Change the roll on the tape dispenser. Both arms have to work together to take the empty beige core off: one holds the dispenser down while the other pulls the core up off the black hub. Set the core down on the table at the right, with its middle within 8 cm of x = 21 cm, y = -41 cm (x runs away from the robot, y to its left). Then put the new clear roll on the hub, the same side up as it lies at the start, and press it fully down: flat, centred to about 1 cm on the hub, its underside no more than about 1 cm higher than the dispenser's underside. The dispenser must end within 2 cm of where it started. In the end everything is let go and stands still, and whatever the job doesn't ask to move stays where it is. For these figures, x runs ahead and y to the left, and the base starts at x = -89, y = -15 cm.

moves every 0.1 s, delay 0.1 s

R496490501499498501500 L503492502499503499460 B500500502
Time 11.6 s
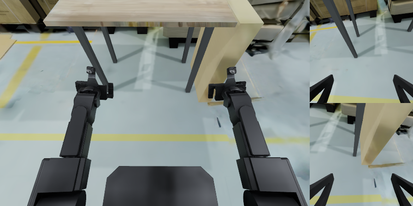C560 R579629352511554583599484498099e583605235 L436627353489552585599515503099e432605235

R491480501497496502500 L505483504498506499460
R486457506497493503500 L507466509498511499460
R484440510498492503500 L508451514498515500460
R482430512499491503500 L509442518499516500460
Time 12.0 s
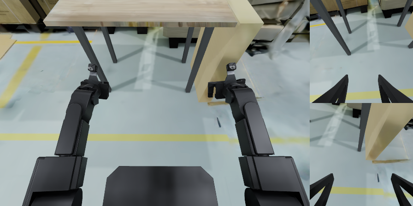C560 R574620352502564577599490506099e585604239 L442621353505560580599510487033e428603238

R479432510498490504500 L512443517499516499467
R477436509498490504500 L513447516498516500485
R474438508497490504500 L512448515498516500500
R466444507497492503500 L511449516498516499500
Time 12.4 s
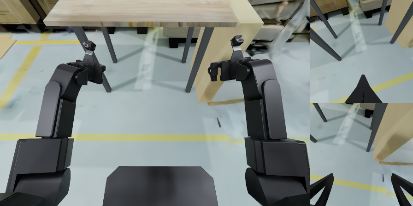C560 R566599354487571570598499519099e585601251 L449603358527564572593504462000e420597251

R458448508499493502500 L511451517497516499500
R453463505499495501500 L507463517497513500500
R456473503e484492527 L504474516497510501500
R459479501499498500500e487492523 L504482512496510501500
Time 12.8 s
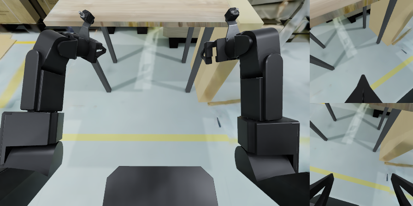C560 R552585356484573566597501523099e581598264 L455587363543565562582500443000e416589264

R473485500 L500490509498506501500
R472484503 L497489509500505501500e483480513
R467488501500499500500 L499491506499509501500e480477513
R455485501499498500500e502482529 L497489509499511504500
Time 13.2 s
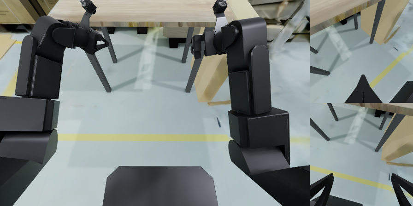C560 R543581356485575565597500523099e578594270 L458583365551566555574499433000e413584271

R468488501e514481525 L496490509500505501500
R478491502500497494500 L497493508499505501500
R474493501 L500494506499509501500e487477514
R462489502499496495500 L499488512500510502500e486469520
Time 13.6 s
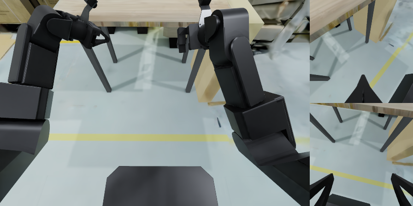C560 R530576356484575564597502522099e581586281 L461579367559565547564498423000e409577276

R475494502498498498500e513463533 L493490509500505503500
R480497503499499495500e507464530 L495493508499505501500
R475498502497500497500 L501494506499509501500
R464493503497498496500 L499489512499509502500
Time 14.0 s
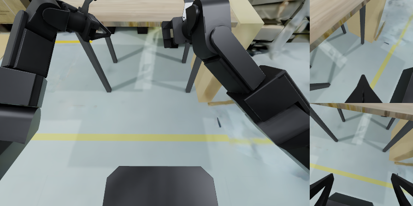C560 R519573357484577562597502523099e584572294 L462576369563566540554500416000e407569282

R474493503e492464527 L498489510499505500500e493474515
R476494503500499496500 L499493510499505500500e494473514
R472495502498500497500 L497496508499509503500
R461494502497499498500e471466524 L497489513499510502500
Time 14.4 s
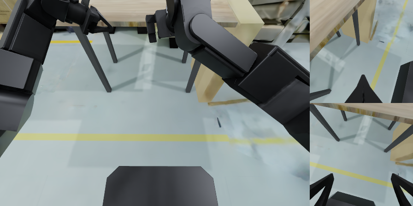C560 R508570357485579560597502523099e580559303 L464572371568566531542500409000e407561288

R473491503e481468519 L497490511499505501500
R481492504500500497500 L503495509498504500500
R481498502498501498500 L505498506498507500500
R474498501 L505493509499506500500e505472517
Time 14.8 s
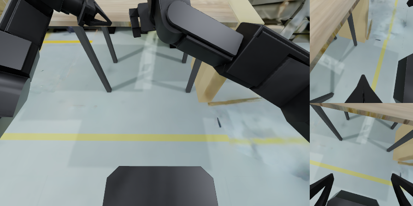C560 R498567358485580558597501524099e572550310 L464570374571567523531500405000e408552294

R477493502499500499500e480473512 L503489510500505500500e503471515
R485496503e487470511 L498496506499504503500
R495495506502500496500 L495499506
R493499502 L500499503499501500500
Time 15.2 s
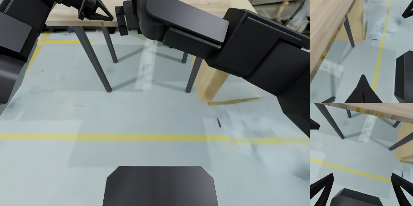C560 R492564358485580558597501524099e566543313 L464567376572567519526500404000e410545299

R491502500 L503497503500503500500
R489501500498500499500e491479506 L503494505
R491499501e492474507 L503494505499501500500e503483507
R495492505503500497500 L502496503500503500500e503483507
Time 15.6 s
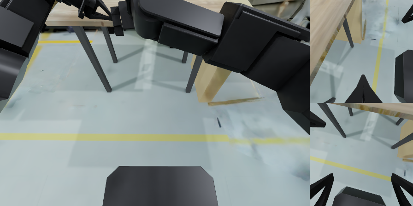C560 R488565358485582556597501524099e564540314 L466566376574565516522499403000e412543301

R492497502 L497498504500502502500
R492502500 L497497505
R495502500e495486503 L501499503
R499502501e498486503 L501499502
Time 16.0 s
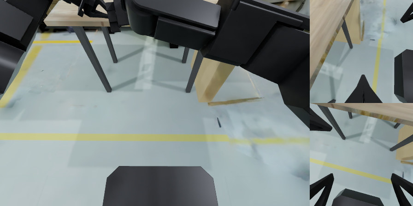C560 R486565357484582555597503524099e562536315 L465565377574566515520499402000e412539302

R502497503 L500498502
R501499501 L500497502
L501497501
L501498501
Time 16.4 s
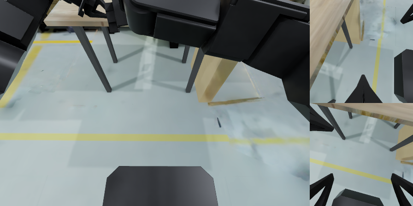C560 R486563358485581557597501524099e561533315 L465565377573566515521500402000e412539302

hold
hold
B505502500
B509504500
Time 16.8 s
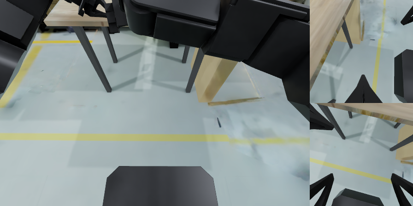C560 R486564358485581556597501524099e561533316 L466565377573566515521499402000e412539303

B514505500
B518507500
B519508500
B520508500
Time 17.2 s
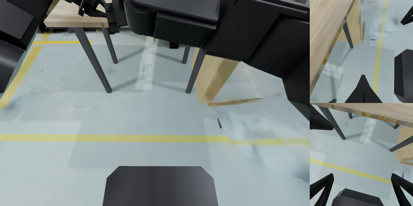C559 R480563360485581556597501525099e556532318 L460564379573566516522500402000e407538304

B519508500
B519508500
B519508500
B519508500
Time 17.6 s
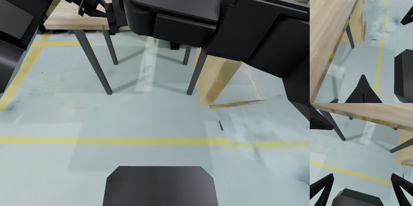C560 R481567357485581556597501524099e557536315 L461568376573566515521500402000e408542301

B520507500
B520507500
B520507500
B520508500
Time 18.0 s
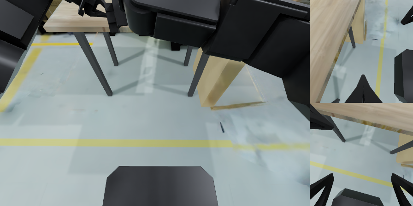C560 R478565355485581556597501525099e554534313 L458566374573566515521500402000e405540299

B519508500
B519508500
B519508500
B519508500
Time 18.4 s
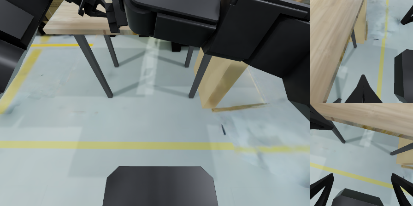C560 R483564358485581556597501525099e558534316 L462566377573566516521500402000e410540301

B519508500
B520508500
B520508500
B520508500
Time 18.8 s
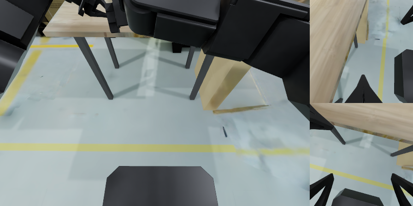C560 R484566361485581556597501525099e559535319 L463567380573566516521500402000e411541305

B520508500
B519507500
B519507500
B519507500
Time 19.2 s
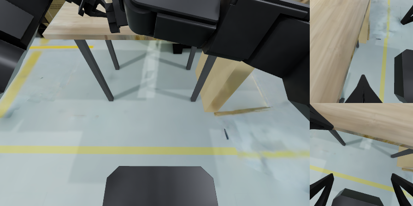C560 R486566354486581557597501523099e561535311 L466567374573566514520500402000e412541299

B519508500
B519508500
B519508500
B520508500
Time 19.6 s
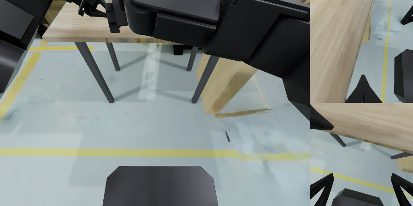C560 R484565357485581556597501524099e560534314 L464566376573566515521500402000e411540301

B520508500
B520508500
B520508500
B519508500
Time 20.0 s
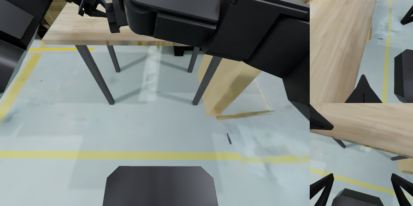C560 R481562356485581556597501525099e557531313 L461563375573566515521500402000e408537299

B519508500
B519508500
B519507500
B519507500
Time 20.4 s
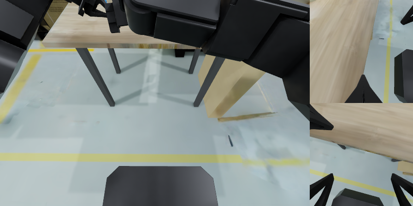C560 R482565356485581556597501525099e558534314 L462567375573566515521500402000e409540300

B519507500
B519508500
B520508500
B520508500
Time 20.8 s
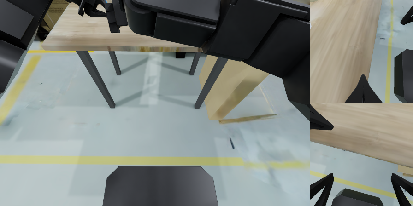C560 R483564357485581556597501525099e559533315 L463565376573566516521500402000e411539301

B520508500
B520508500
B519508500
B519508500
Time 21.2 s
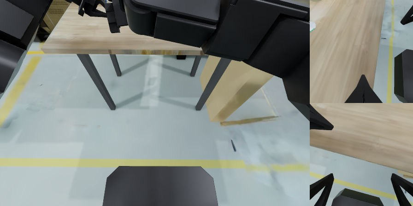C560 R484566356486581556597501523099e559535313 L464568376573566514520500402000e410541301

B519508500
B519507500
B519507500
B520507500
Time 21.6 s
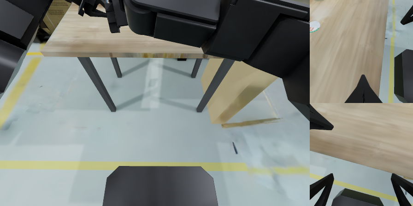C560 R479564360485581556597501525099e554533317 L458565379573566516521500402000e406539303

B520508500
B520508500
B520508501
B519508500
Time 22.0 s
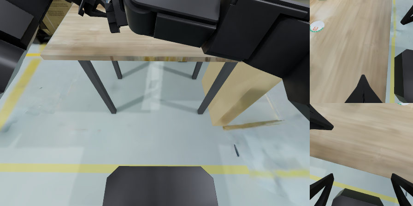C560 R483563358486581557597501523099e558533314 L463565377573566514520500402000e409539303

B519508500
B519508500
B519508500
B519508500
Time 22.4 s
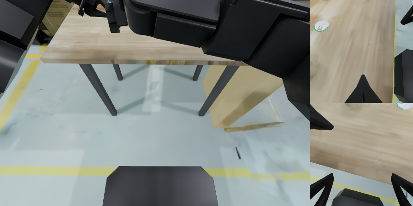C560 R486566356486581556597501524099e561535313 L466567376573566515520500402000e413541301

B519508500
B520508500
B520507500
B520507500
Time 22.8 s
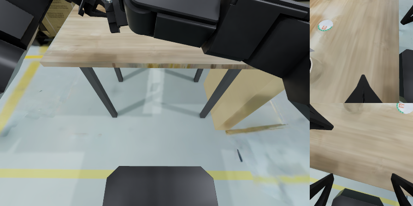C560 R485563360486581556597501524099e560532318 L464564380573566515520500402000e411538305

B520507500
B519508500
B519508500
B519508500
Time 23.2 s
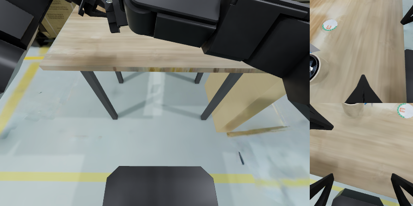C560 R483566358485581556597501525099e559535315 L463567377573566516521500402000e410541301

B519508500
B519508500
B519508500
B520508500
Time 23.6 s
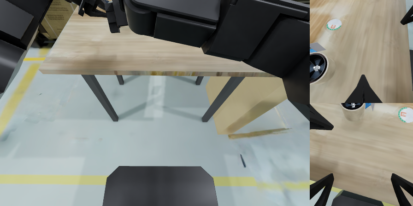C560 R484567360485581556597501524099e560536318 L464568379573566515521500402000e411542304

B520508500
B520508500
B520507500
B519507500
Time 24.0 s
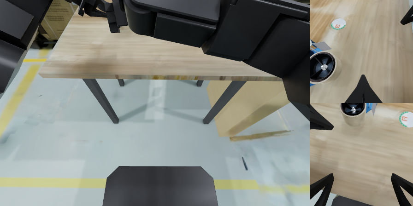C560 R482561361486581556597501523099e557530317 L462562380573566515520500402000e408536305

B519507500
B519508500
B519508500
B519508500
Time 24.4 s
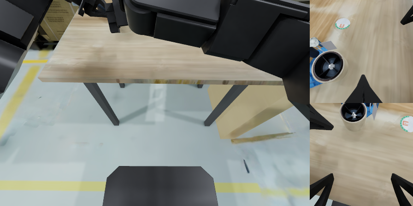C560 R481565356485581556597501524099e556534314 L460566376573566515521500402000e408540300

B519508500
B520508500
B520508500
B520508500
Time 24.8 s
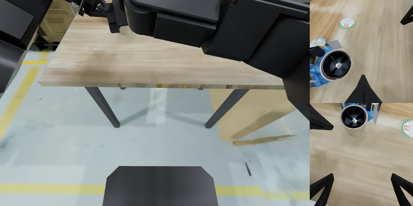C561 R483565355485581556597501525099e559534313 L462566374573566516522500402000e410540298

B520508500
B519508500
B519507500
B519507500
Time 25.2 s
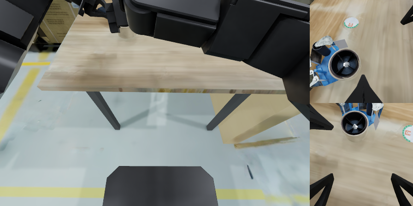C560 R484563356486581556597501524099e559532314 L464565376573566515520500402000e411538301

B519507500
B519508500
B519508500
B519508500
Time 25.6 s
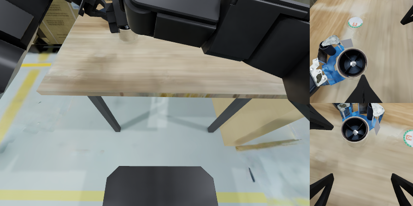C560 R483568356486581556597501524099e558537313 L463569375573566515521500402000e410543300

B520508500
B520508500
B520508500
B520508500
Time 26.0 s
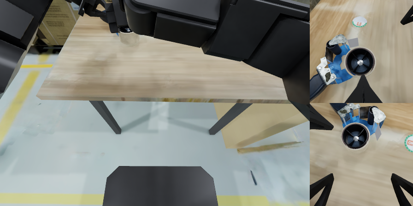C561 R483566355486581557597501523099e558535312 L463567375574566514519500402000e409541300

B519508500
B519507500
B519507500
B519507500
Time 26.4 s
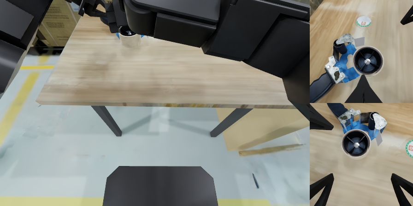C559 R482563360486581557597501523099e557532317 L462564379573566514520500402000e408538305

B519508500
B519508500
B520508500
B520508500
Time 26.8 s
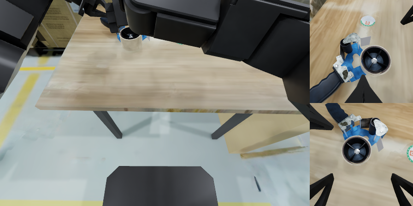C560 R487560357486581556597501524099e563529315 L467561377573566515520500402000e414535302

B520508500
B520508500
B519508500
B519508500
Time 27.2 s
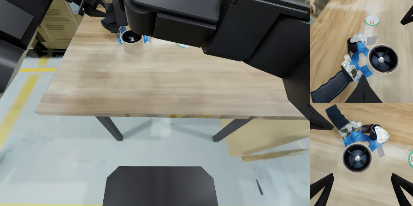C560 R481564357486581556597501524099e556533313 L460565376573566515520500402000e407539301

B514506500
B510504500
B506502500
hold
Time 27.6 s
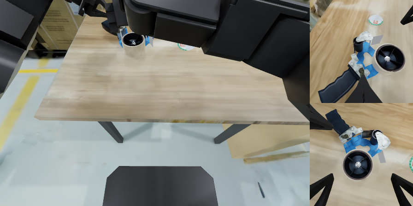C560 R487563358486581556597501524099e562532315 L467564377573566515520500402000e413538302

hold
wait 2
R497507503499501500500 L504507501
R495513506 L508512503
R493517506 L511512503
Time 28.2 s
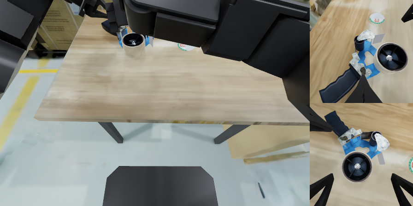C560 R487564360487581558597500523099e561533315 L468566378572567515520501402000e414539303

R494515500e494499500 L508509502
R495512500e495495501 L503509501498500499500
R497505504 L501510502
R497505504 L504509503
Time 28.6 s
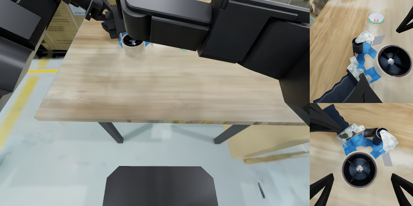C560 R485569361487582556597501522099e560533315 L470570378572568514519500402000e417540304

R495507502 L505506502
R494508501 L504507502e500497501
R495511500 L504509501e500496501
R496511499e495501500 L498512500498499504500
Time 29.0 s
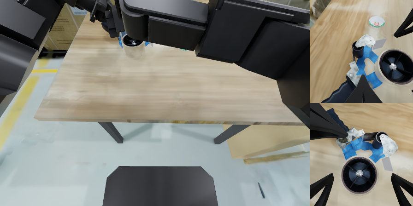C560 R484570362487581557597500523099e559534315 L474572378574566513518499402000e418540304

R497507499e496499500 L496504502
R499503499 L497501501
R498499500 L496500501
R497499500 L496500501
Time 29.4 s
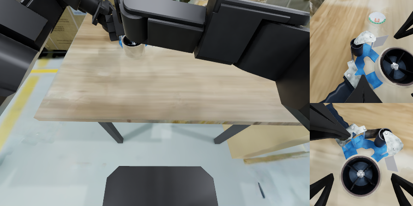C560 R484573362486582556597501523099e558534315 L474573378573567513519499402000e418540304

R498499500 L497500501
R498499500 L497499501
L497500501
L497500501
L497500501
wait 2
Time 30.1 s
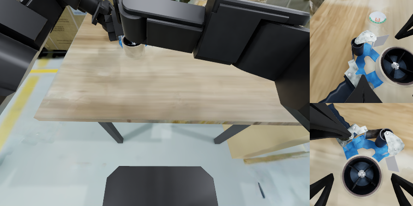C560 R483572362486582556597501523099e558534315 L473573379573567514519499402000e418540304

R499504500 L498503500
R498509501 L497507499501499500500
R498516501 L497509499
R499522500 L499511497
R500527500 L502512496
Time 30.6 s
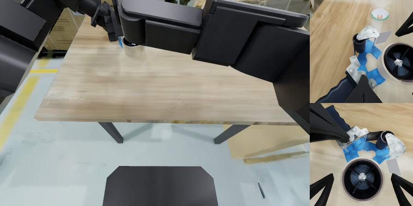C560 R482576363486581557597500523099e557536314 L472574379573567516520501402000e417540304

R500525501 L502516494
R500518500 L501517494e497503497
R500510499 L500520493e496503497
R500504499 L498524491497501503500
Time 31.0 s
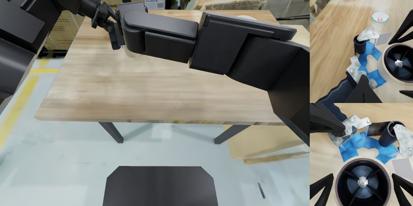C560 R483582364487582556597500523099e556540313 L472574379575564517521502402000e416541303

R499503498 L497527491497501503500
R499503498 L497527490496501503500
R499503498499500500466 L496529490495500504500
R500504498498500500466 L496532489495500503500
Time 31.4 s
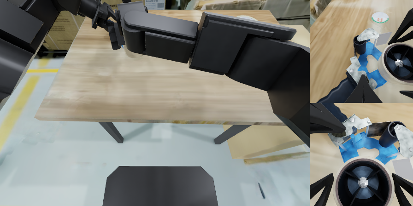C560 R483581364487581556597500523086e556541313 L472574379575564518520503402000e416540303

R500503498499500500479 L495535488495500503500
R499503498499500500483 L495538487495500503500e496508495
R499503498499500500483 L495538487494500504500e496506496
R499503498499500500483 L495538487494501507500
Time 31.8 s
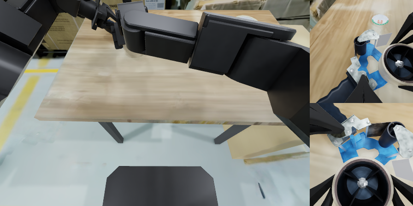C560 R483581364487582556597500522082e556541313 L472574379577561519521504402000e415540303

R500503498 L495538487493501506500
R499502498 L495538487493500506500
R499502499 L495538488493500506500
R499502499 L495538487493501506500
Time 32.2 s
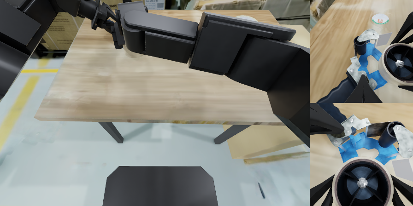C560 R483581364487582556597500522082e556541313 L472574379577561519521505402000e414539302

R500502499 L495538487493501506500
R500502499 L495538488493500506500
R500502499 L495538488493500506500
R500502499 L495537487493501506500
R500502499 L496537487493501506500
R500502499 L496530490493500506500
L497522492493500505500
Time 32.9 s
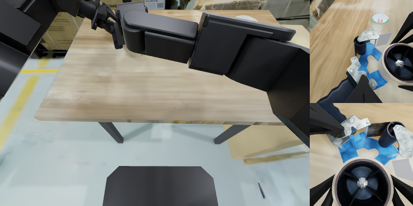C560 R482581364487581557597500522082e556541313 L472574379576562519521504402000e414539303

R500502499 L498514494494501505500
R501502499 L499506496495501504500
R502502500 L500498499496500502500
R503502500 L502491502
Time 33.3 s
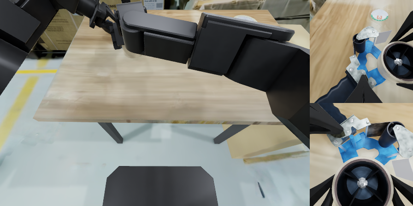C560 R482581364486581557597501523082e556541313 L470574378573567516521500402000e415537303

R503502500 L505494502499501500500
R502502500 L509497501
R502501500 L512506499e505497504
R501501500 L513510497500503500500e506498504
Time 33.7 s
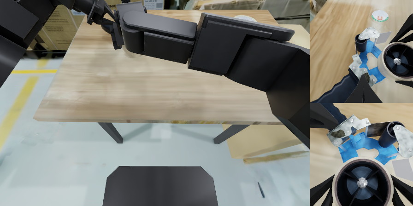C560 R482581364486581556597501523082e556541313 L470573379574565516522499402000e415535304

R502501500 L508513496500503502500
R502501500 L507510497
R502501500 L507514496
L506518495
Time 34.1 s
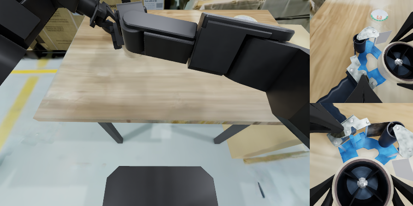C560 R482581364486581556597501523082e556541313 L471574379574566516520501402000e415534304

L505523493
L504526492
L503529490496501501500e500508498
L502529490496501502500e501506499
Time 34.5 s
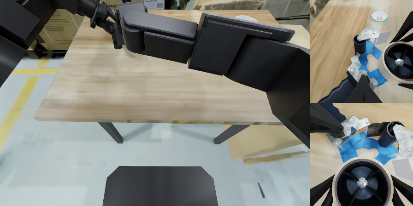C560 R482581364487582556598501522082e556541313 L471574379576563517520503402000e415535304

L501532489495501505500
L501534488495501505500
L500537488495501504500
L499540487495501504500
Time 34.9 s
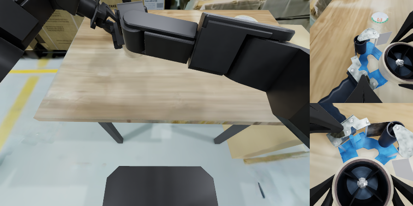C560 R482581364487582556598501522082e556541313 L471574379576562518520504402000e414534304

L499540487494501505500
L499540487493500505500
L499540487493500505500
L499540487493500505500
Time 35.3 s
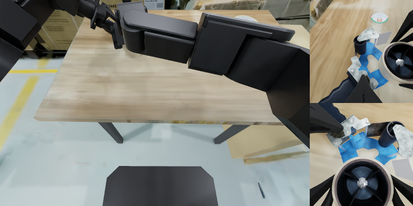C560 R482581364487582556598501522082e556541313 L471574379576562518519505402000e414534304

L499540487493500504500
L499540487493500504500
L499540487493500504500
L499540487493500504500
L499540487493500504500
L499532489493500504500
L499524491493500505500
L499516493494501504500
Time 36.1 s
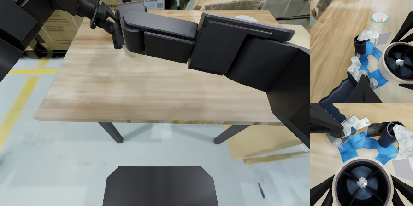C560 R482581364486582556597501522082e556541313 L471574379575563518520503402000e414534304

L499507496495501503500
L500499499496501503500
L500493502497500502500
L506495501
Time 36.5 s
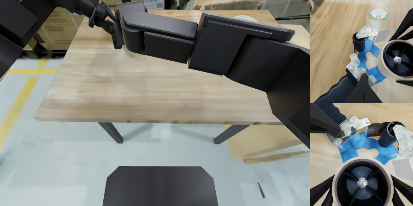C560 R482581364486582556597501523082e556541313 L469574379573567514520500402000e415532305

L510499499
L514502495
L513502494
L511504494e499500500
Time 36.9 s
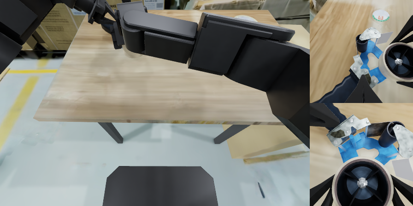C560 R482581364486582556597501523082e556541313 L471572380572568515521500402000e415531305

L507504495e499499500
L504503496
L503498498
L504498498
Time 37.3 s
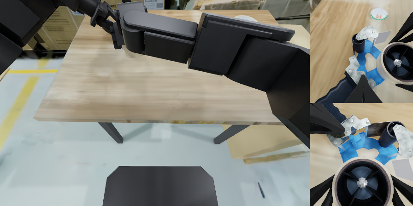C560 R482581364486582556597501523082e556541313 L471574379572568514520499402000e416531305

L504498499
hold
hold
hold
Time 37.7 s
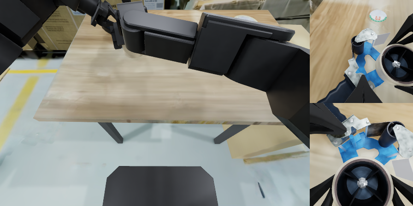C560 R482581364486582556597501523082e556541313 L472574378573567514519499402000e415531305

L501503499
L501505498500499499500
L501508497
L500513495
L498514496
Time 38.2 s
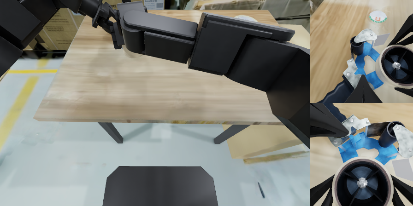C560 R482581364486582556597501523082e556541313 L473574378574566515520500402000e415532304

L498517495
L497521494
L496524493498500502500
L496526492498500503500
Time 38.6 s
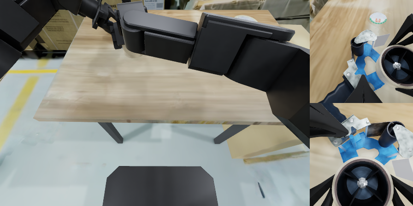C560 R482581364486582556597501523082e556541313 L473574378576563516520502402000e414533304

L496526492497500503500
L496529491496500504500e500505499
L495531491495500504500e500505499
L494534490495501506500
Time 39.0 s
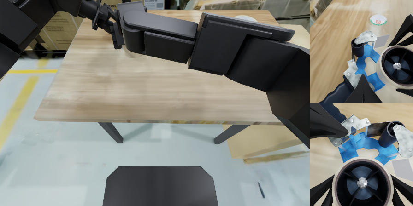C560 R482581364486582556597501523082e556541313 L473574378577562518520503402000e413534303

L494536490495500506500
L493535490495500506500
L494535489494500506500
L494535489494500506500
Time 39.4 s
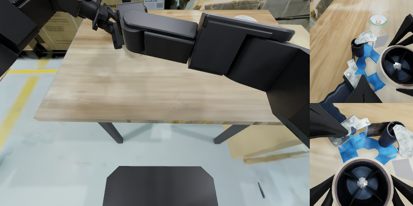C560 R482581364486582556597501523082e556541313 L473574378577561518520504402000e412533303

L494536489494500506500
L494535489494500506500
L494535489494500506500
L494535489494500505500
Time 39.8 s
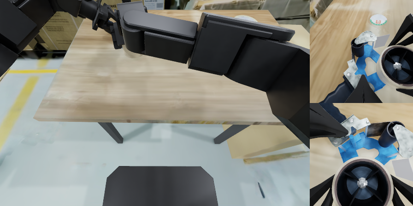C560 R482581364486582556597501523082e556541313 L473574378577562518520504402000e412533303

L494535489494500505500
R501498499501500500490 L494536490494500505500
R501494499502500501490 L494535490494500506500
R501491499502499502490 L493535490494500506500
R501488499503499502490 L493535490494500506500
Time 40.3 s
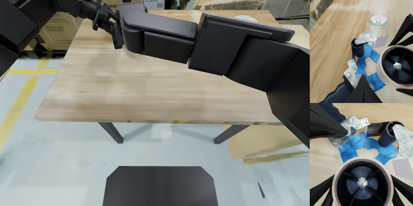C560 R482581364486581557598501522082e556541313 L473574378577561518520504402000e412533303

R501483499502499502490 L493536490494500506500
R500480500 L493535490494500506500
R499470501501499500490 L493535491494499506500
R498460502500499498490 L492535491494499506500
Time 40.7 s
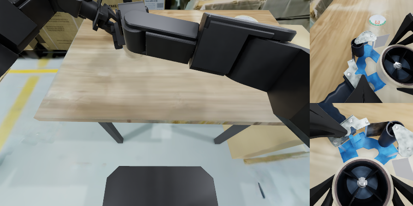C560 R483580363487583554598501521082e557539314 L473574378577561518519504402000e412533303

R496451503 L492536491494499506500
R494445506505499501490 L491536492494499506500
R492454506507498503490 L487541493494498508500e502510499
R492472503506497502490 L489537494494498507500
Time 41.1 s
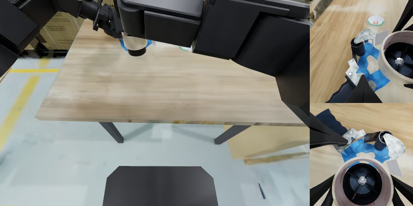C560 R484569364489584553598499521082e557531315 L473574377578561517519504402000e412533303

R494485500504498501490 L492536493493499507500
R495487500503498501490 L492536493494499506500
R495487500503498502490 L493536493494498506500
R495487500503498501490 L493536493494498507500
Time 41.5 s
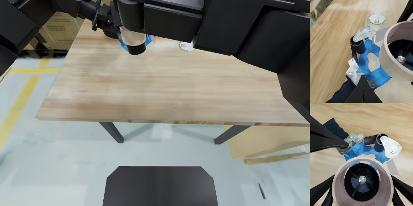C560 R483568364489584553598500521082e557529316 L473574377577561517519504402000e412533303

R496489500503499501490 L493536492494499506500
R498491501 L494536492494499506500
R498494500 L493536492493499506500
R499496500 L493536492493499506500
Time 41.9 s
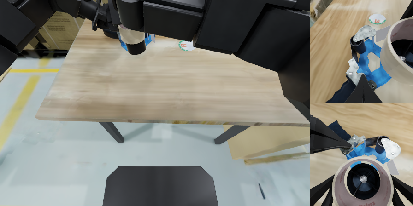C560 R483566363488583555598500522082e557529316 L473574377577561517519504402000e412533303

R499497500 L493536492494499506500
L493536492494499506500
L493536492494499506500
L493536492494499506500
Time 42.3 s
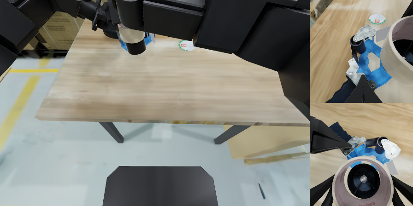C560 R483565364487582555598500522082e558528316 L473574377577561517519504402000e412533303

R508500499 L494528494494499506500
R517500497499501500490 L495521495494499506500
R531501496499503500490 L495516496494499506500
R541502498500505499490 L496510497495499505500
R540502497500503499490 L496507499497499504500
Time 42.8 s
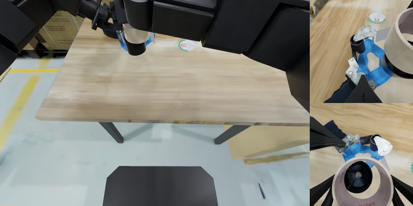C560 R491565362488582556598501519082e564528315 L473574377575564515519501402000e413532303

R537502495500502499490 L497503501498500503500
R538502494500503499490 L497497502
R541503493500504499490 L498494503
R528504496 L500495503
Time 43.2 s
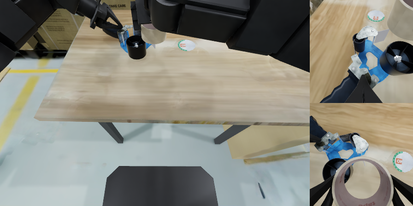C560 R505564360491582557599501514082e576528314 L472574377573566514519500402000e413531304

R527504495499502499490e523494495 L500492503
R532505493499502499490e527494493 L499490502
R543502494500503499490 L497487503
R531501498500503499490 L498492503
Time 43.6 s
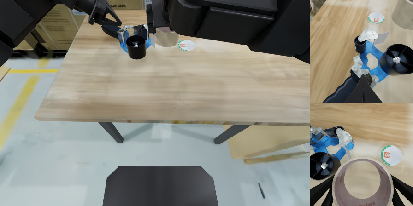C560 R516565358493582557599501512082e585526312 L472570377574566514519500402000e413529304

R527502496500503499490 L489495500
R531503494500503499490 L481497498
R543503494499504499490 L473494497
R532505496499503499490 L480495500
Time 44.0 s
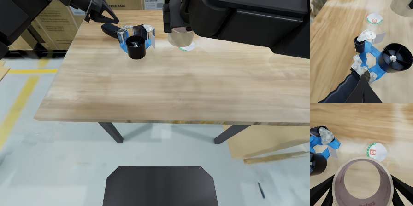C560 R528564357496581558600500508082e594526308 L467568376574566513518499402000e411528303

R527504495499503500490 L481496500
R530505492 L481496498e493489496
R543506492499504500490 L474494498e490487494
R533507495498505500490 L476495500500497502500
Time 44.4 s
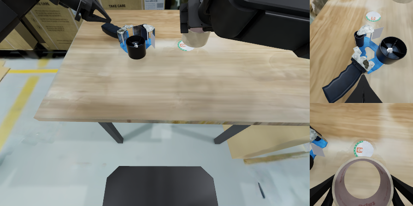C560 R539564355497581558600500504082e604526303 L460567375573567513518500402000e408526301

R526506493498503500490 L480496500500497500540
R529505492498502500490 L482496496500500500540
R543506491498504500490 L476495496500500501540
R532506495498504500490 L479495500500498501540
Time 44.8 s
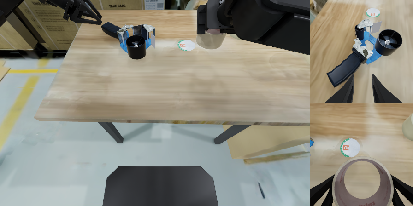C560 R551564353499581558600500501082e613526297 L454565373574566513518500402042e405524300

R527506493498503500490 L482495501500497500540
R529506492498503500490 L483497499499499500540
R543506491498505500490 L478496498499499500527
R532506494498504500490 L482496502500497501513
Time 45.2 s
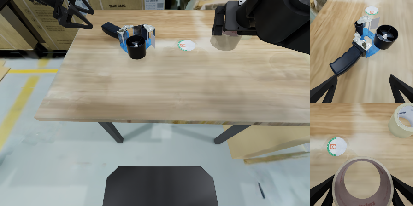C560 R562564352502581558600500497082e621526290 L448564372574566513518499402096e404522299

R528506493499503500490 L491497502
R530506492499503500490 L497499501
R543507490498505500490
R531505494498504500490 L499499501e501491501
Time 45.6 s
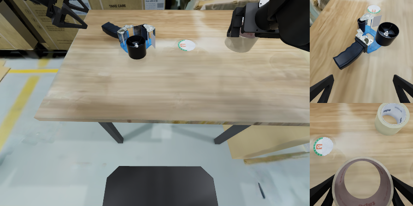C560 R573564350504581558600500494082e629527282 L445563372573567514520499402099e403521298

R528505493498504500490 Le501490501
R531505493498503500490 L496500500
R545506491498505499490 L498500499
R533505493498505499490
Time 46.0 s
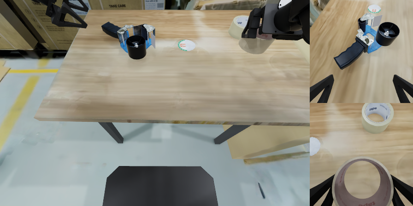C560 R584564348505581558600500491082e635526273 L445563372572567515520500402099e403519298

R531506494498505500490
R533506494499504501490 L502501500
R548506492498507500490
R537506495498506499490
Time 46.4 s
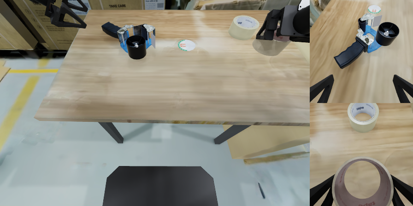C560 R594564345506581558599501488082e640525265 L445563372573567515520499402099e403519298

R535506496498506499490
R537509494498505500490 Le501492501
R551509492498508500490 Le501492501
R540507495498508499490
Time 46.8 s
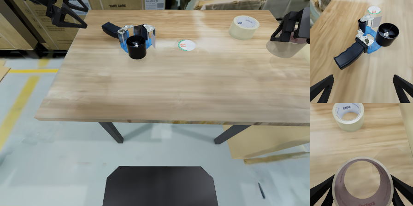C560 R605565344508581558599501485082e643523257 L445563372573567515520500402099e403518298

R533515496498506499490
R530525496498503500490
R535528492496505500490
R530527494497506499490
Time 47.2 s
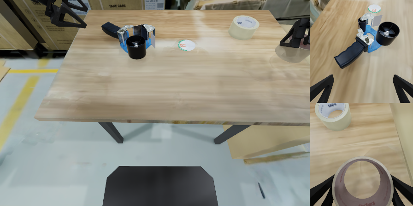C560 R614571343510581557598500482082e645523252 L445563372573567515520500402099e403517299

R516526497498504500490
R509529495497503500490e499513499
R508523497497503500490e499512499 Le501493501
R506519499 Le501492501
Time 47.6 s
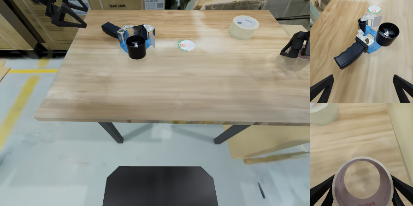C560 R616579342512581557598500480082e646525250 L446563373574565515520499402099e404517299

R508516499 L498499499
R508516498 L500497500
R507514497 L500498500
R506513498
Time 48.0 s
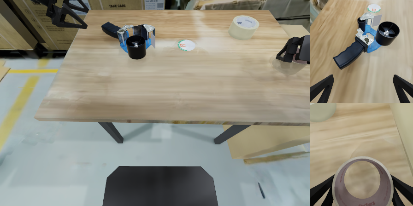C560 R616581342512581557598500480082e645527250 L446563372573567514520499402099e404516299

R507514497
R507517497
R507516497 Le501492501
R507513497 Le502493501
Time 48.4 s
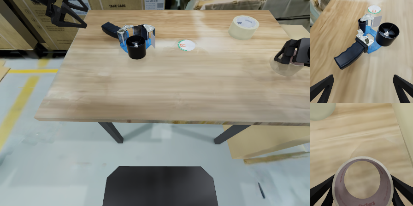C560 R616583343512581558598500480082e645528251 L446563373574566515520499402099e404515299

R507510497 L498501499
R507508497
R507508497
R507508497
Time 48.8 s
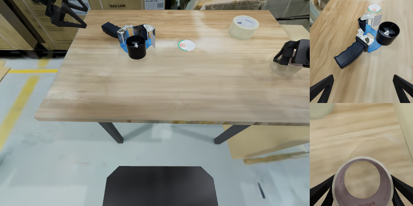C560 R616584342512581558598500480082e645528251 L445563373573567515520500402099e404514299

R507508497
R505506498
R504504498
R504504499
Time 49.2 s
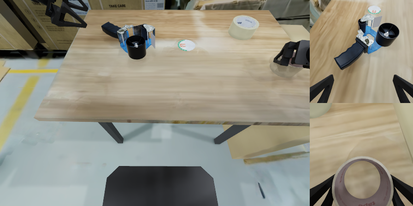C560 R617585342512581557598500479082e645528251 L445563372573567515520500402099e404514299

R503504499
R503504499
R503504498
R503504498
R503504498499500500518
R503504498499500500518
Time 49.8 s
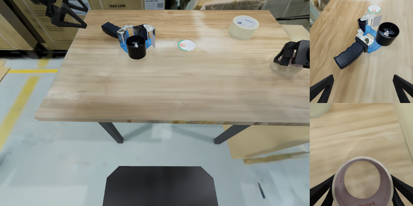C560 R617585342512581557598500479084e645528251 L445563372573567514520499402099e404514299

R503503498499501499515
hold
R498497501
R498497501
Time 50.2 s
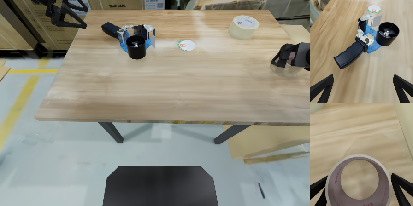C560 R618587342513582555597500478098e645529251 L445563372573567514520499402099e404514299

R498498501
R498498501
R499498500
R499488501
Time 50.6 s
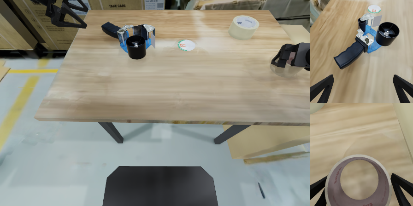C560 R618587342513582555597499478098e645528251 L445563372573567514520499402099e404514299

R498478501
R497461505
R497451507
R494462520503499500500
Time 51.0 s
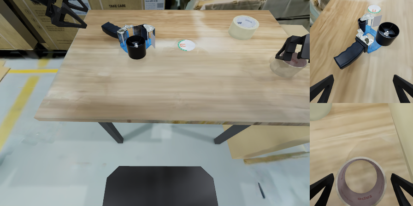C560 R618576343513583554597499478098e645527253 L445563372573567514520499402099e404514299

R490480531503499501500
R487496534
R492499536500503500460
R495499537500505500460
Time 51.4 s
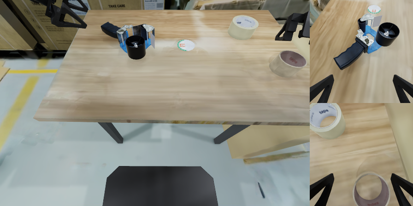C560 R613570354513582556598499479085e641528261 L445563372573567514520499402099e404514299

R493500536500505501460e481513533
R493501535500506500480e479512533
R494501536500507501500
R495501536500507501500
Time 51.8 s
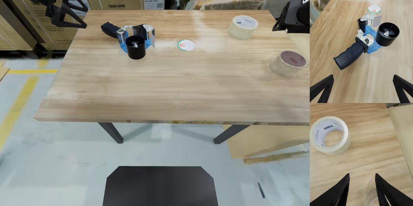C560 R608570368516581556596499473044e634531274 L445563372573567514520499402099e404514299

R496500533500507501500
R498502527499506500500
R499501523499505500500
R500501519499505500500
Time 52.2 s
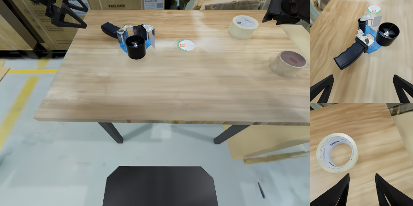C560 R605570379519582555595500468044e626532284 L445563372573567514520499402099e404514299

R501501515500504500500
R500501512500503500500
R501501509
R501500509500503500500
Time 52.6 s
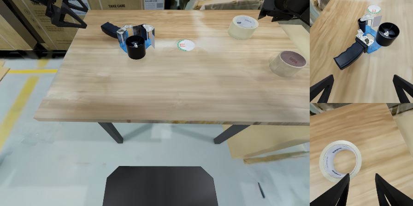C560 R604570383520582554594500465044e622532288 L445563372573567514520499402099e404514299

R500500509
R499500509
R500500509499502500500
R502499507
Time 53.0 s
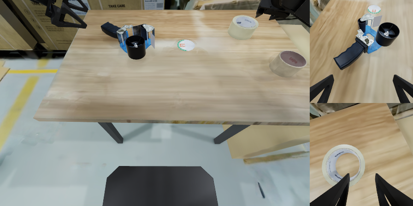C560 R603570386521582553593500463044e620531291 L445563372573567514520499402099e404514299

R502499504
R503500501e499504500
R503501501e499505500
R500502501
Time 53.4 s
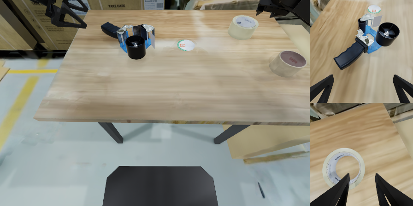C560 R604568388522581554593499462044e619531292 L445563372573567514520499402099e404514299

R500507499
R501505499
R501502500
hold
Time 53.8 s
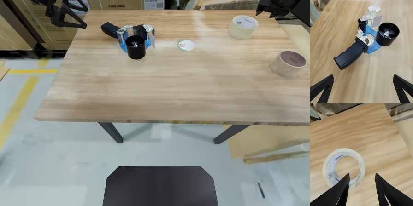C560 R604570388522582553592500462044e618532292 L445563372573567514520499402099e404514299

hold
hold
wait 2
R501508503
R502517506501500500500
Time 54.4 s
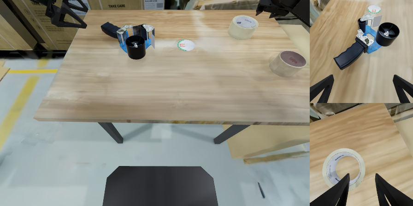C560 R604570388522582553593500462044e618533292 L445563372573567514520499402099e404514299

R503523505
R503520503
R503513503
R502507503
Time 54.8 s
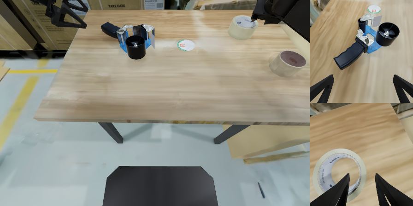C560 R605577390522581554593500462044e616536293 L445563372573567514520499402099e404514299

R501508502
R501508502
R501509502
R501508502
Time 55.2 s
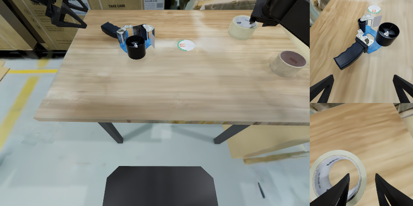C560 R605580391522581554593500462044e615537293 L445563372573567514520499402099e404514299

R501508502
R501506501
R500503500
hold
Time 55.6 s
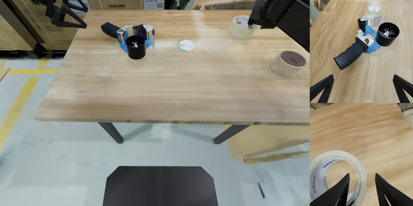C560 R606583392522582553592500462044e615538294 L445563372573567514520499402099e404514299

hold
hold
R500500500500500501460
R500499500500500500460
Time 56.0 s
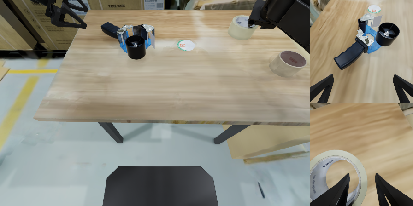C560 R605583392522582553592500462030e615538294 L445563372573567514520499402099e404514299

R501499500500500500470
R501500500500500500484
R501500500500501500484
R501500500500501500484
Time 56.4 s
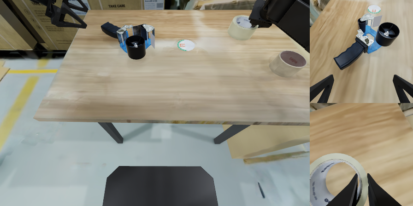C560 R605582392522581554592500462016e615538294 L445563372573567514520499402099e404514299

hold
hold
R499488499
R497476499
R487459498
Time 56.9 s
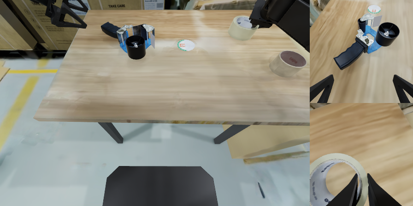C560 R605582390522584550592500460016e615536294 L445563372573567514520499402099e404514299

R479441499504497499490
R466448498506491499490
R460466495506488499490
R459482490504488499490
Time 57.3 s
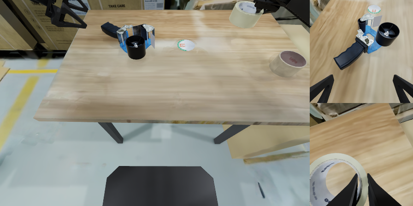C560 R596566389519582554594502465016e616531295 L445563372573567514520499402099e404514299

R474489493503492499490
R474491492504493499490e500506498
R470493490503493499490
R456494487503489500490
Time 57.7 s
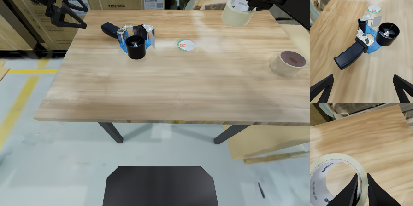C560 R587565386516581557596501472016e616532294 L445563372573567514520499402099e404514299

R466491493503491500490
R465491492504491500490
R463492490504492500490
R455491488504489499490
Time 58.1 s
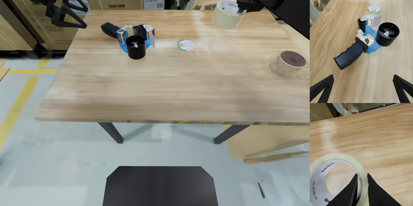C560 R577563383511579561598502480016e614533295 L445563372573567514520499402099e404514299

R463495491502491500490
R466494491503492500490
R465494489503491500490
R455493487504489500490
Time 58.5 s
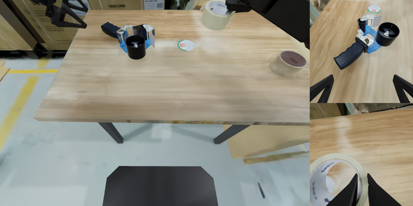C560 R566562380505578563599502489016e612534297 L445563372573567514520499402099e404514299

R464494489503491500490
R466494489503491500490
R465493488503492500490
R457493486503490500490
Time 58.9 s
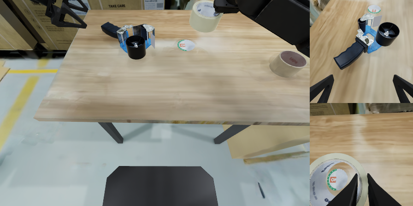C560 R555561378500576565600502497016e609535299 L445563372573567514520499402099e404514299

R464493489503491500490
R467492489503492500490
R466492488504492500490
R456491486504489500490
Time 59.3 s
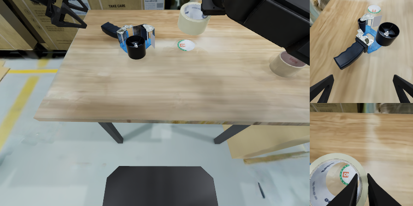C560 R543561374495575566600502506016e604536301 L445563372573567514520499402099e404514299

R465491488503491500490
R469490489503492500490
R467488489504492500490
R457487487505490500490
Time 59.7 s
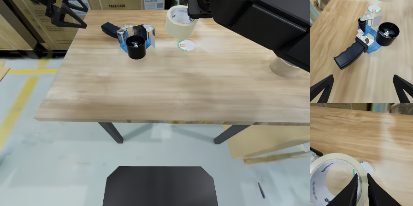C560 R532561371489575566599501514016e599537304 L445563372573567514520499402099e404514299

R466487489504491501490
R469489489504492501490
R468490489504492500490
R457490486505490500490
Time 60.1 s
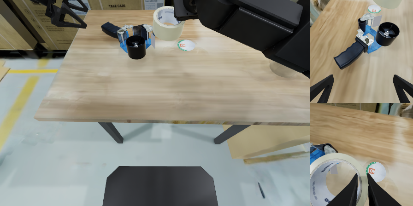C560 R520560368484573566597501523016e594537307 L445563372573567514520499402099e404514299

R467490488504492501490
R472492489503496501490
R474494491503498500490
R467495489502497500490
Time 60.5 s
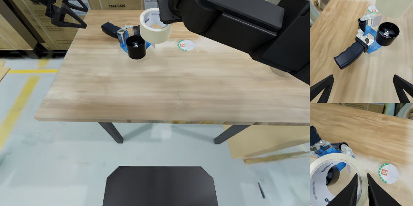C560 R509560365480572567596501528016e587537309 L445563372573567514520499402099e404514299

R472494491502498500490
R483493496
R489495499
R490495499
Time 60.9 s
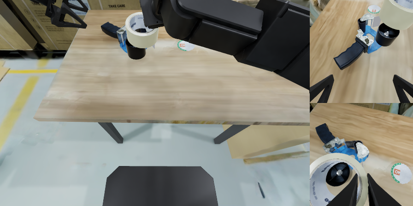C560 R501561361479572566596501529016e580537311 L445563372573567514520499402099e404514299

R489495499
R490494499
R492494499e494491503
R492495499e494490503
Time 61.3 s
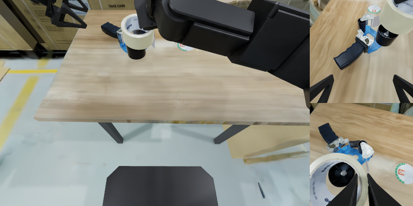C560 R498562361479572567596501529016e577537312 L445563372573567514520499402099e404514299

R490494498
R492494499
R496494500
R499494501
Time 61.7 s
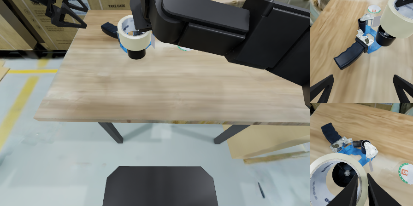C560 R496562360479572566596501529016e575536313 L445563372573567514520499402099e404514299

R499493501
R499493501
R499495501
R499497500
hold
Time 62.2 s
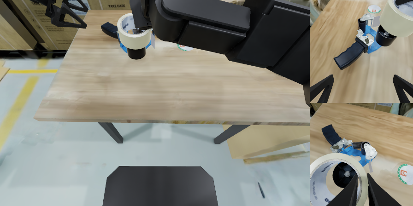C560 R496561360479571567596500529016e575535313 L445563372573567514520499402099e404514299

hold
R498501500502499499490
R497504500503499498490
R495507500503500497490
R496506499
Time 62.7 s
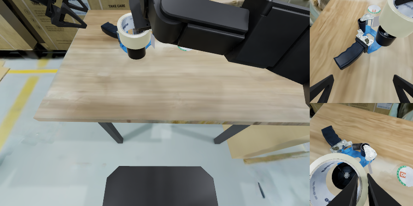C560 R495561361480568570595497530016e574535313 L445563372573567514520499402099e404514299

R498508500
R501509502
R501509501
R501511500
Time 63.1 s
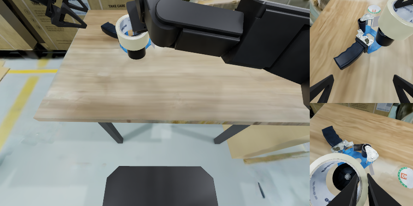C560 R494562361481568571595496530016e573536313 L445563372573567514520499402099e404514299

R500513499
R501513499
R501512499
R501510500
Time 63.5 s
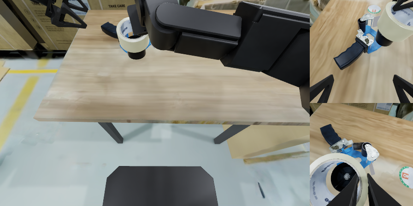C560 R494564361481568571595496530016e573537313 L445563372573567514520499402099e404514299

R500511501
R500511502
R499510503
R499509504
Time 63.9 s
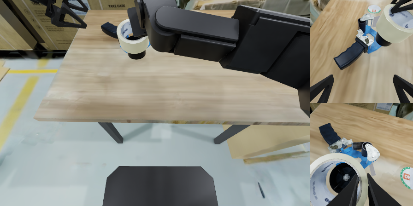C560 R494566362481568571595496530016e572538313 L445563372573567514520499402099e404514299

R500509504497500499490
R500509503496501499490
R500510503493501499490
R499511502491501498490
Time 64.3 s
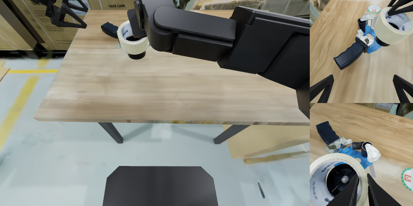C560 R493568363482571568595495530016e572538313 L445563372573567514520499402099e404514299

R500507503494501499490
R499504503496500499490
R500506502495500499490
R500505502496501499490
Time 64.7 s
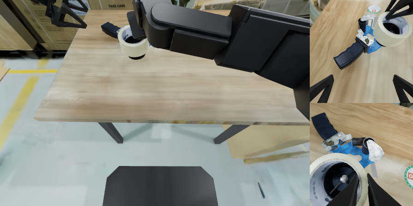C560 R493571363484576563595495531016e570538313 L445563372573567514520499402099e404514299

R500505502496501499490
R499506502495500499490
R500506502496500499490
R500503501
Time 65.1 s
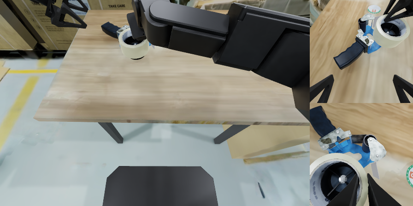C560 R493574364485579559595495531016e569538313 L445563372573567514520499402099e404514299

hold
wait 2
R499501503
R498500506
R498500506
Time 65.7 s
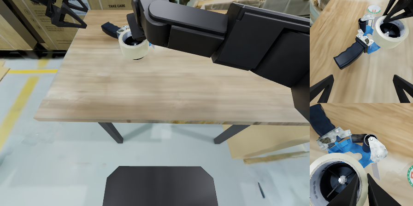C560 R493574364485580558595495531016e569538313 L445563372573567514520499402099e404514299

R498499507
R498499508
R499498508
R500498507
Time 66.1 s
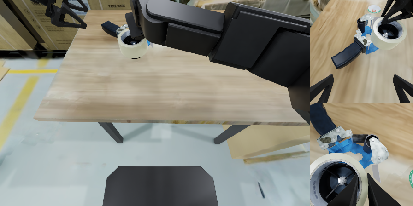C560 R492574366485580558595495531016e567538313 L445563372573567514520499402099e404514299

R501498505
R502498504
R502498504
R502498504
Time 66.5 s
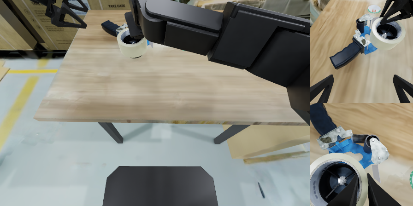C560 R491574366485580558595495531016e567538314 L445563372573567514520499402099e404514299

R502498503
R501499502
hold
hold
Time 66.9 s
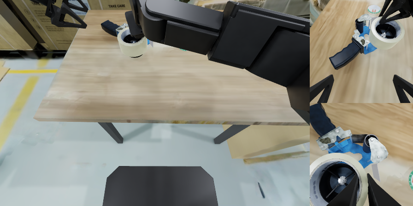C560 R492574367485580558595495531016e567537314 L445563372573567514520499402099e404514299

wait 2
R500500500500500500515
R500500500500500500515
R500500500500500500514
R500503498
R500504497
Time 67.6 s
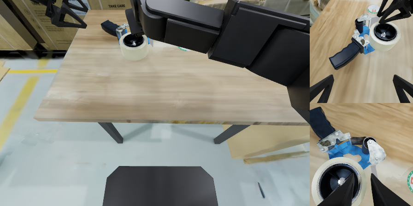C560 R492573368485579559595495530029e567537314 L445563372573567514520499402099e404514299

R500504497
R499503498
R496495496499500501500
R493489493
R486491488498499502540
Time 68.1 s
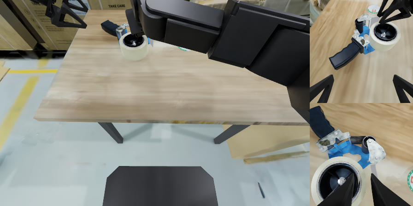C560 R492573367486581557596496528029e566537314 L445563372573567514520499402099e404514299

R479491484499498503540
R476496481498498503539
R477499481498498503519
R485506487499498502508
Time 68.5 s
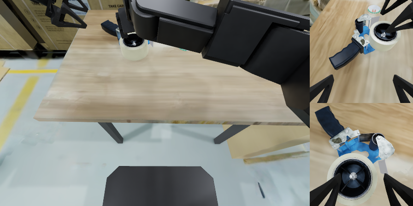C560 R486571363484581556596500528080e563537314 L445563372573567514520499402099e404514299

R492511492
R498516493e500507498
R499516493e500506498
R500514493
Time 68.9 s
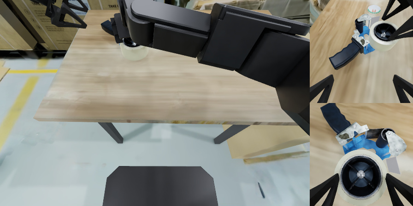C560 R484575361482581555596501529080e561538314 L445563372573567514520499402099e404514299

R500512492
R501513491
R501513491
R501516490497499499500
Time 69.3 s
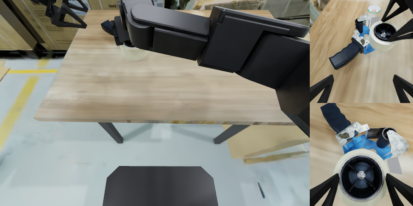C560 R484575362482580558596501529081e561539314 L445563372573567514520499402099e404514299

R502519489497499499500
R502521488497499499500
R502523488496499499500
R502523488496499498500
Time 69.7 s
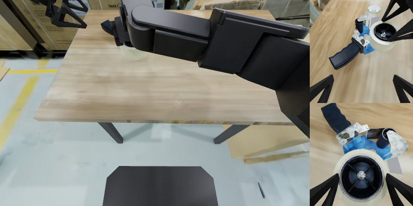C560 R484575362481579559596501529081e561540313 L445563372573567514520499402099e404514299

R503522488495499498500
R503522488495499498500
R503522488495499498500
R503522488495499498500
R503522488495499498500
R503522488495499498500
R503522488495499498500
R502514491495499498500
R502505494495499498500
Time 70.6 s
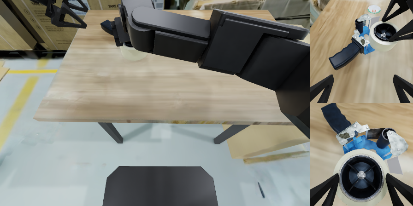C560 R484575361481578559596501529081e562540313 L445563372573567514520499402099e404514299

R501495497495499498500
R500486501
R503472497500500499519
R506459491501501500519
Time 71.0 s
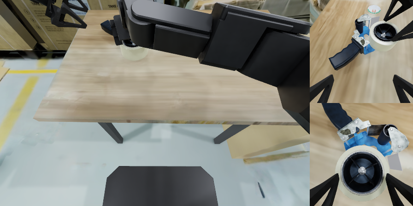C560 R485572360483583554596501528089e562535314 L445563372573567514520499402099e404514299

R502458486502498500511
R502464485502497500500
R502482490
R501493495e504488501
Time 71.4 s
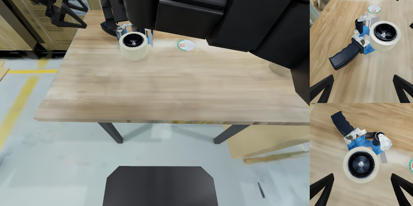C560 R485558356482582555596501529099e563526316 L445563372573567514520499402099e404514299

R501500497e502493500
R502497498
R502496499
R501498498
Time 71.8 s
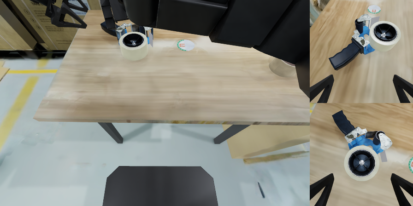C560 R485559355482582554596501529099e563524316 L445563372573567514520499402099e404514299

R501499499
hold
hold
hold
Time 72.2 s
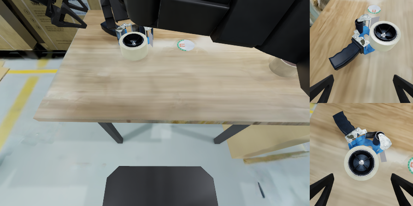C560 R486558355482582555595501530099e563524316 L445563372573567514520499402099e404514299

hold
hold
hold
hold
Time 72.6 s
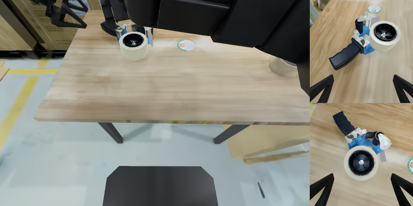C560 R486558355482582555595501530099e563524316 L445563372573567514520499402099e404514299

hold
hold
hold
hold
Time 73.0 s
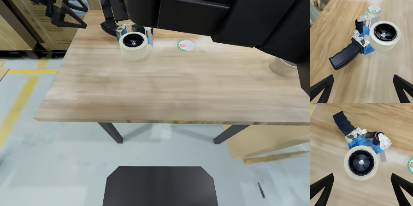C560 R486559355482582555595501530099e563524316 L445563372573567514520499402099e404514299

hold
hold
hold
hold
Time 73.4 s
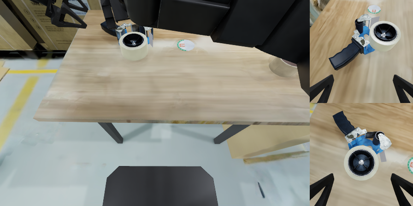C560 R486559355482582555595501530099e563524316 L445563372573567514520499402099e404514299

done
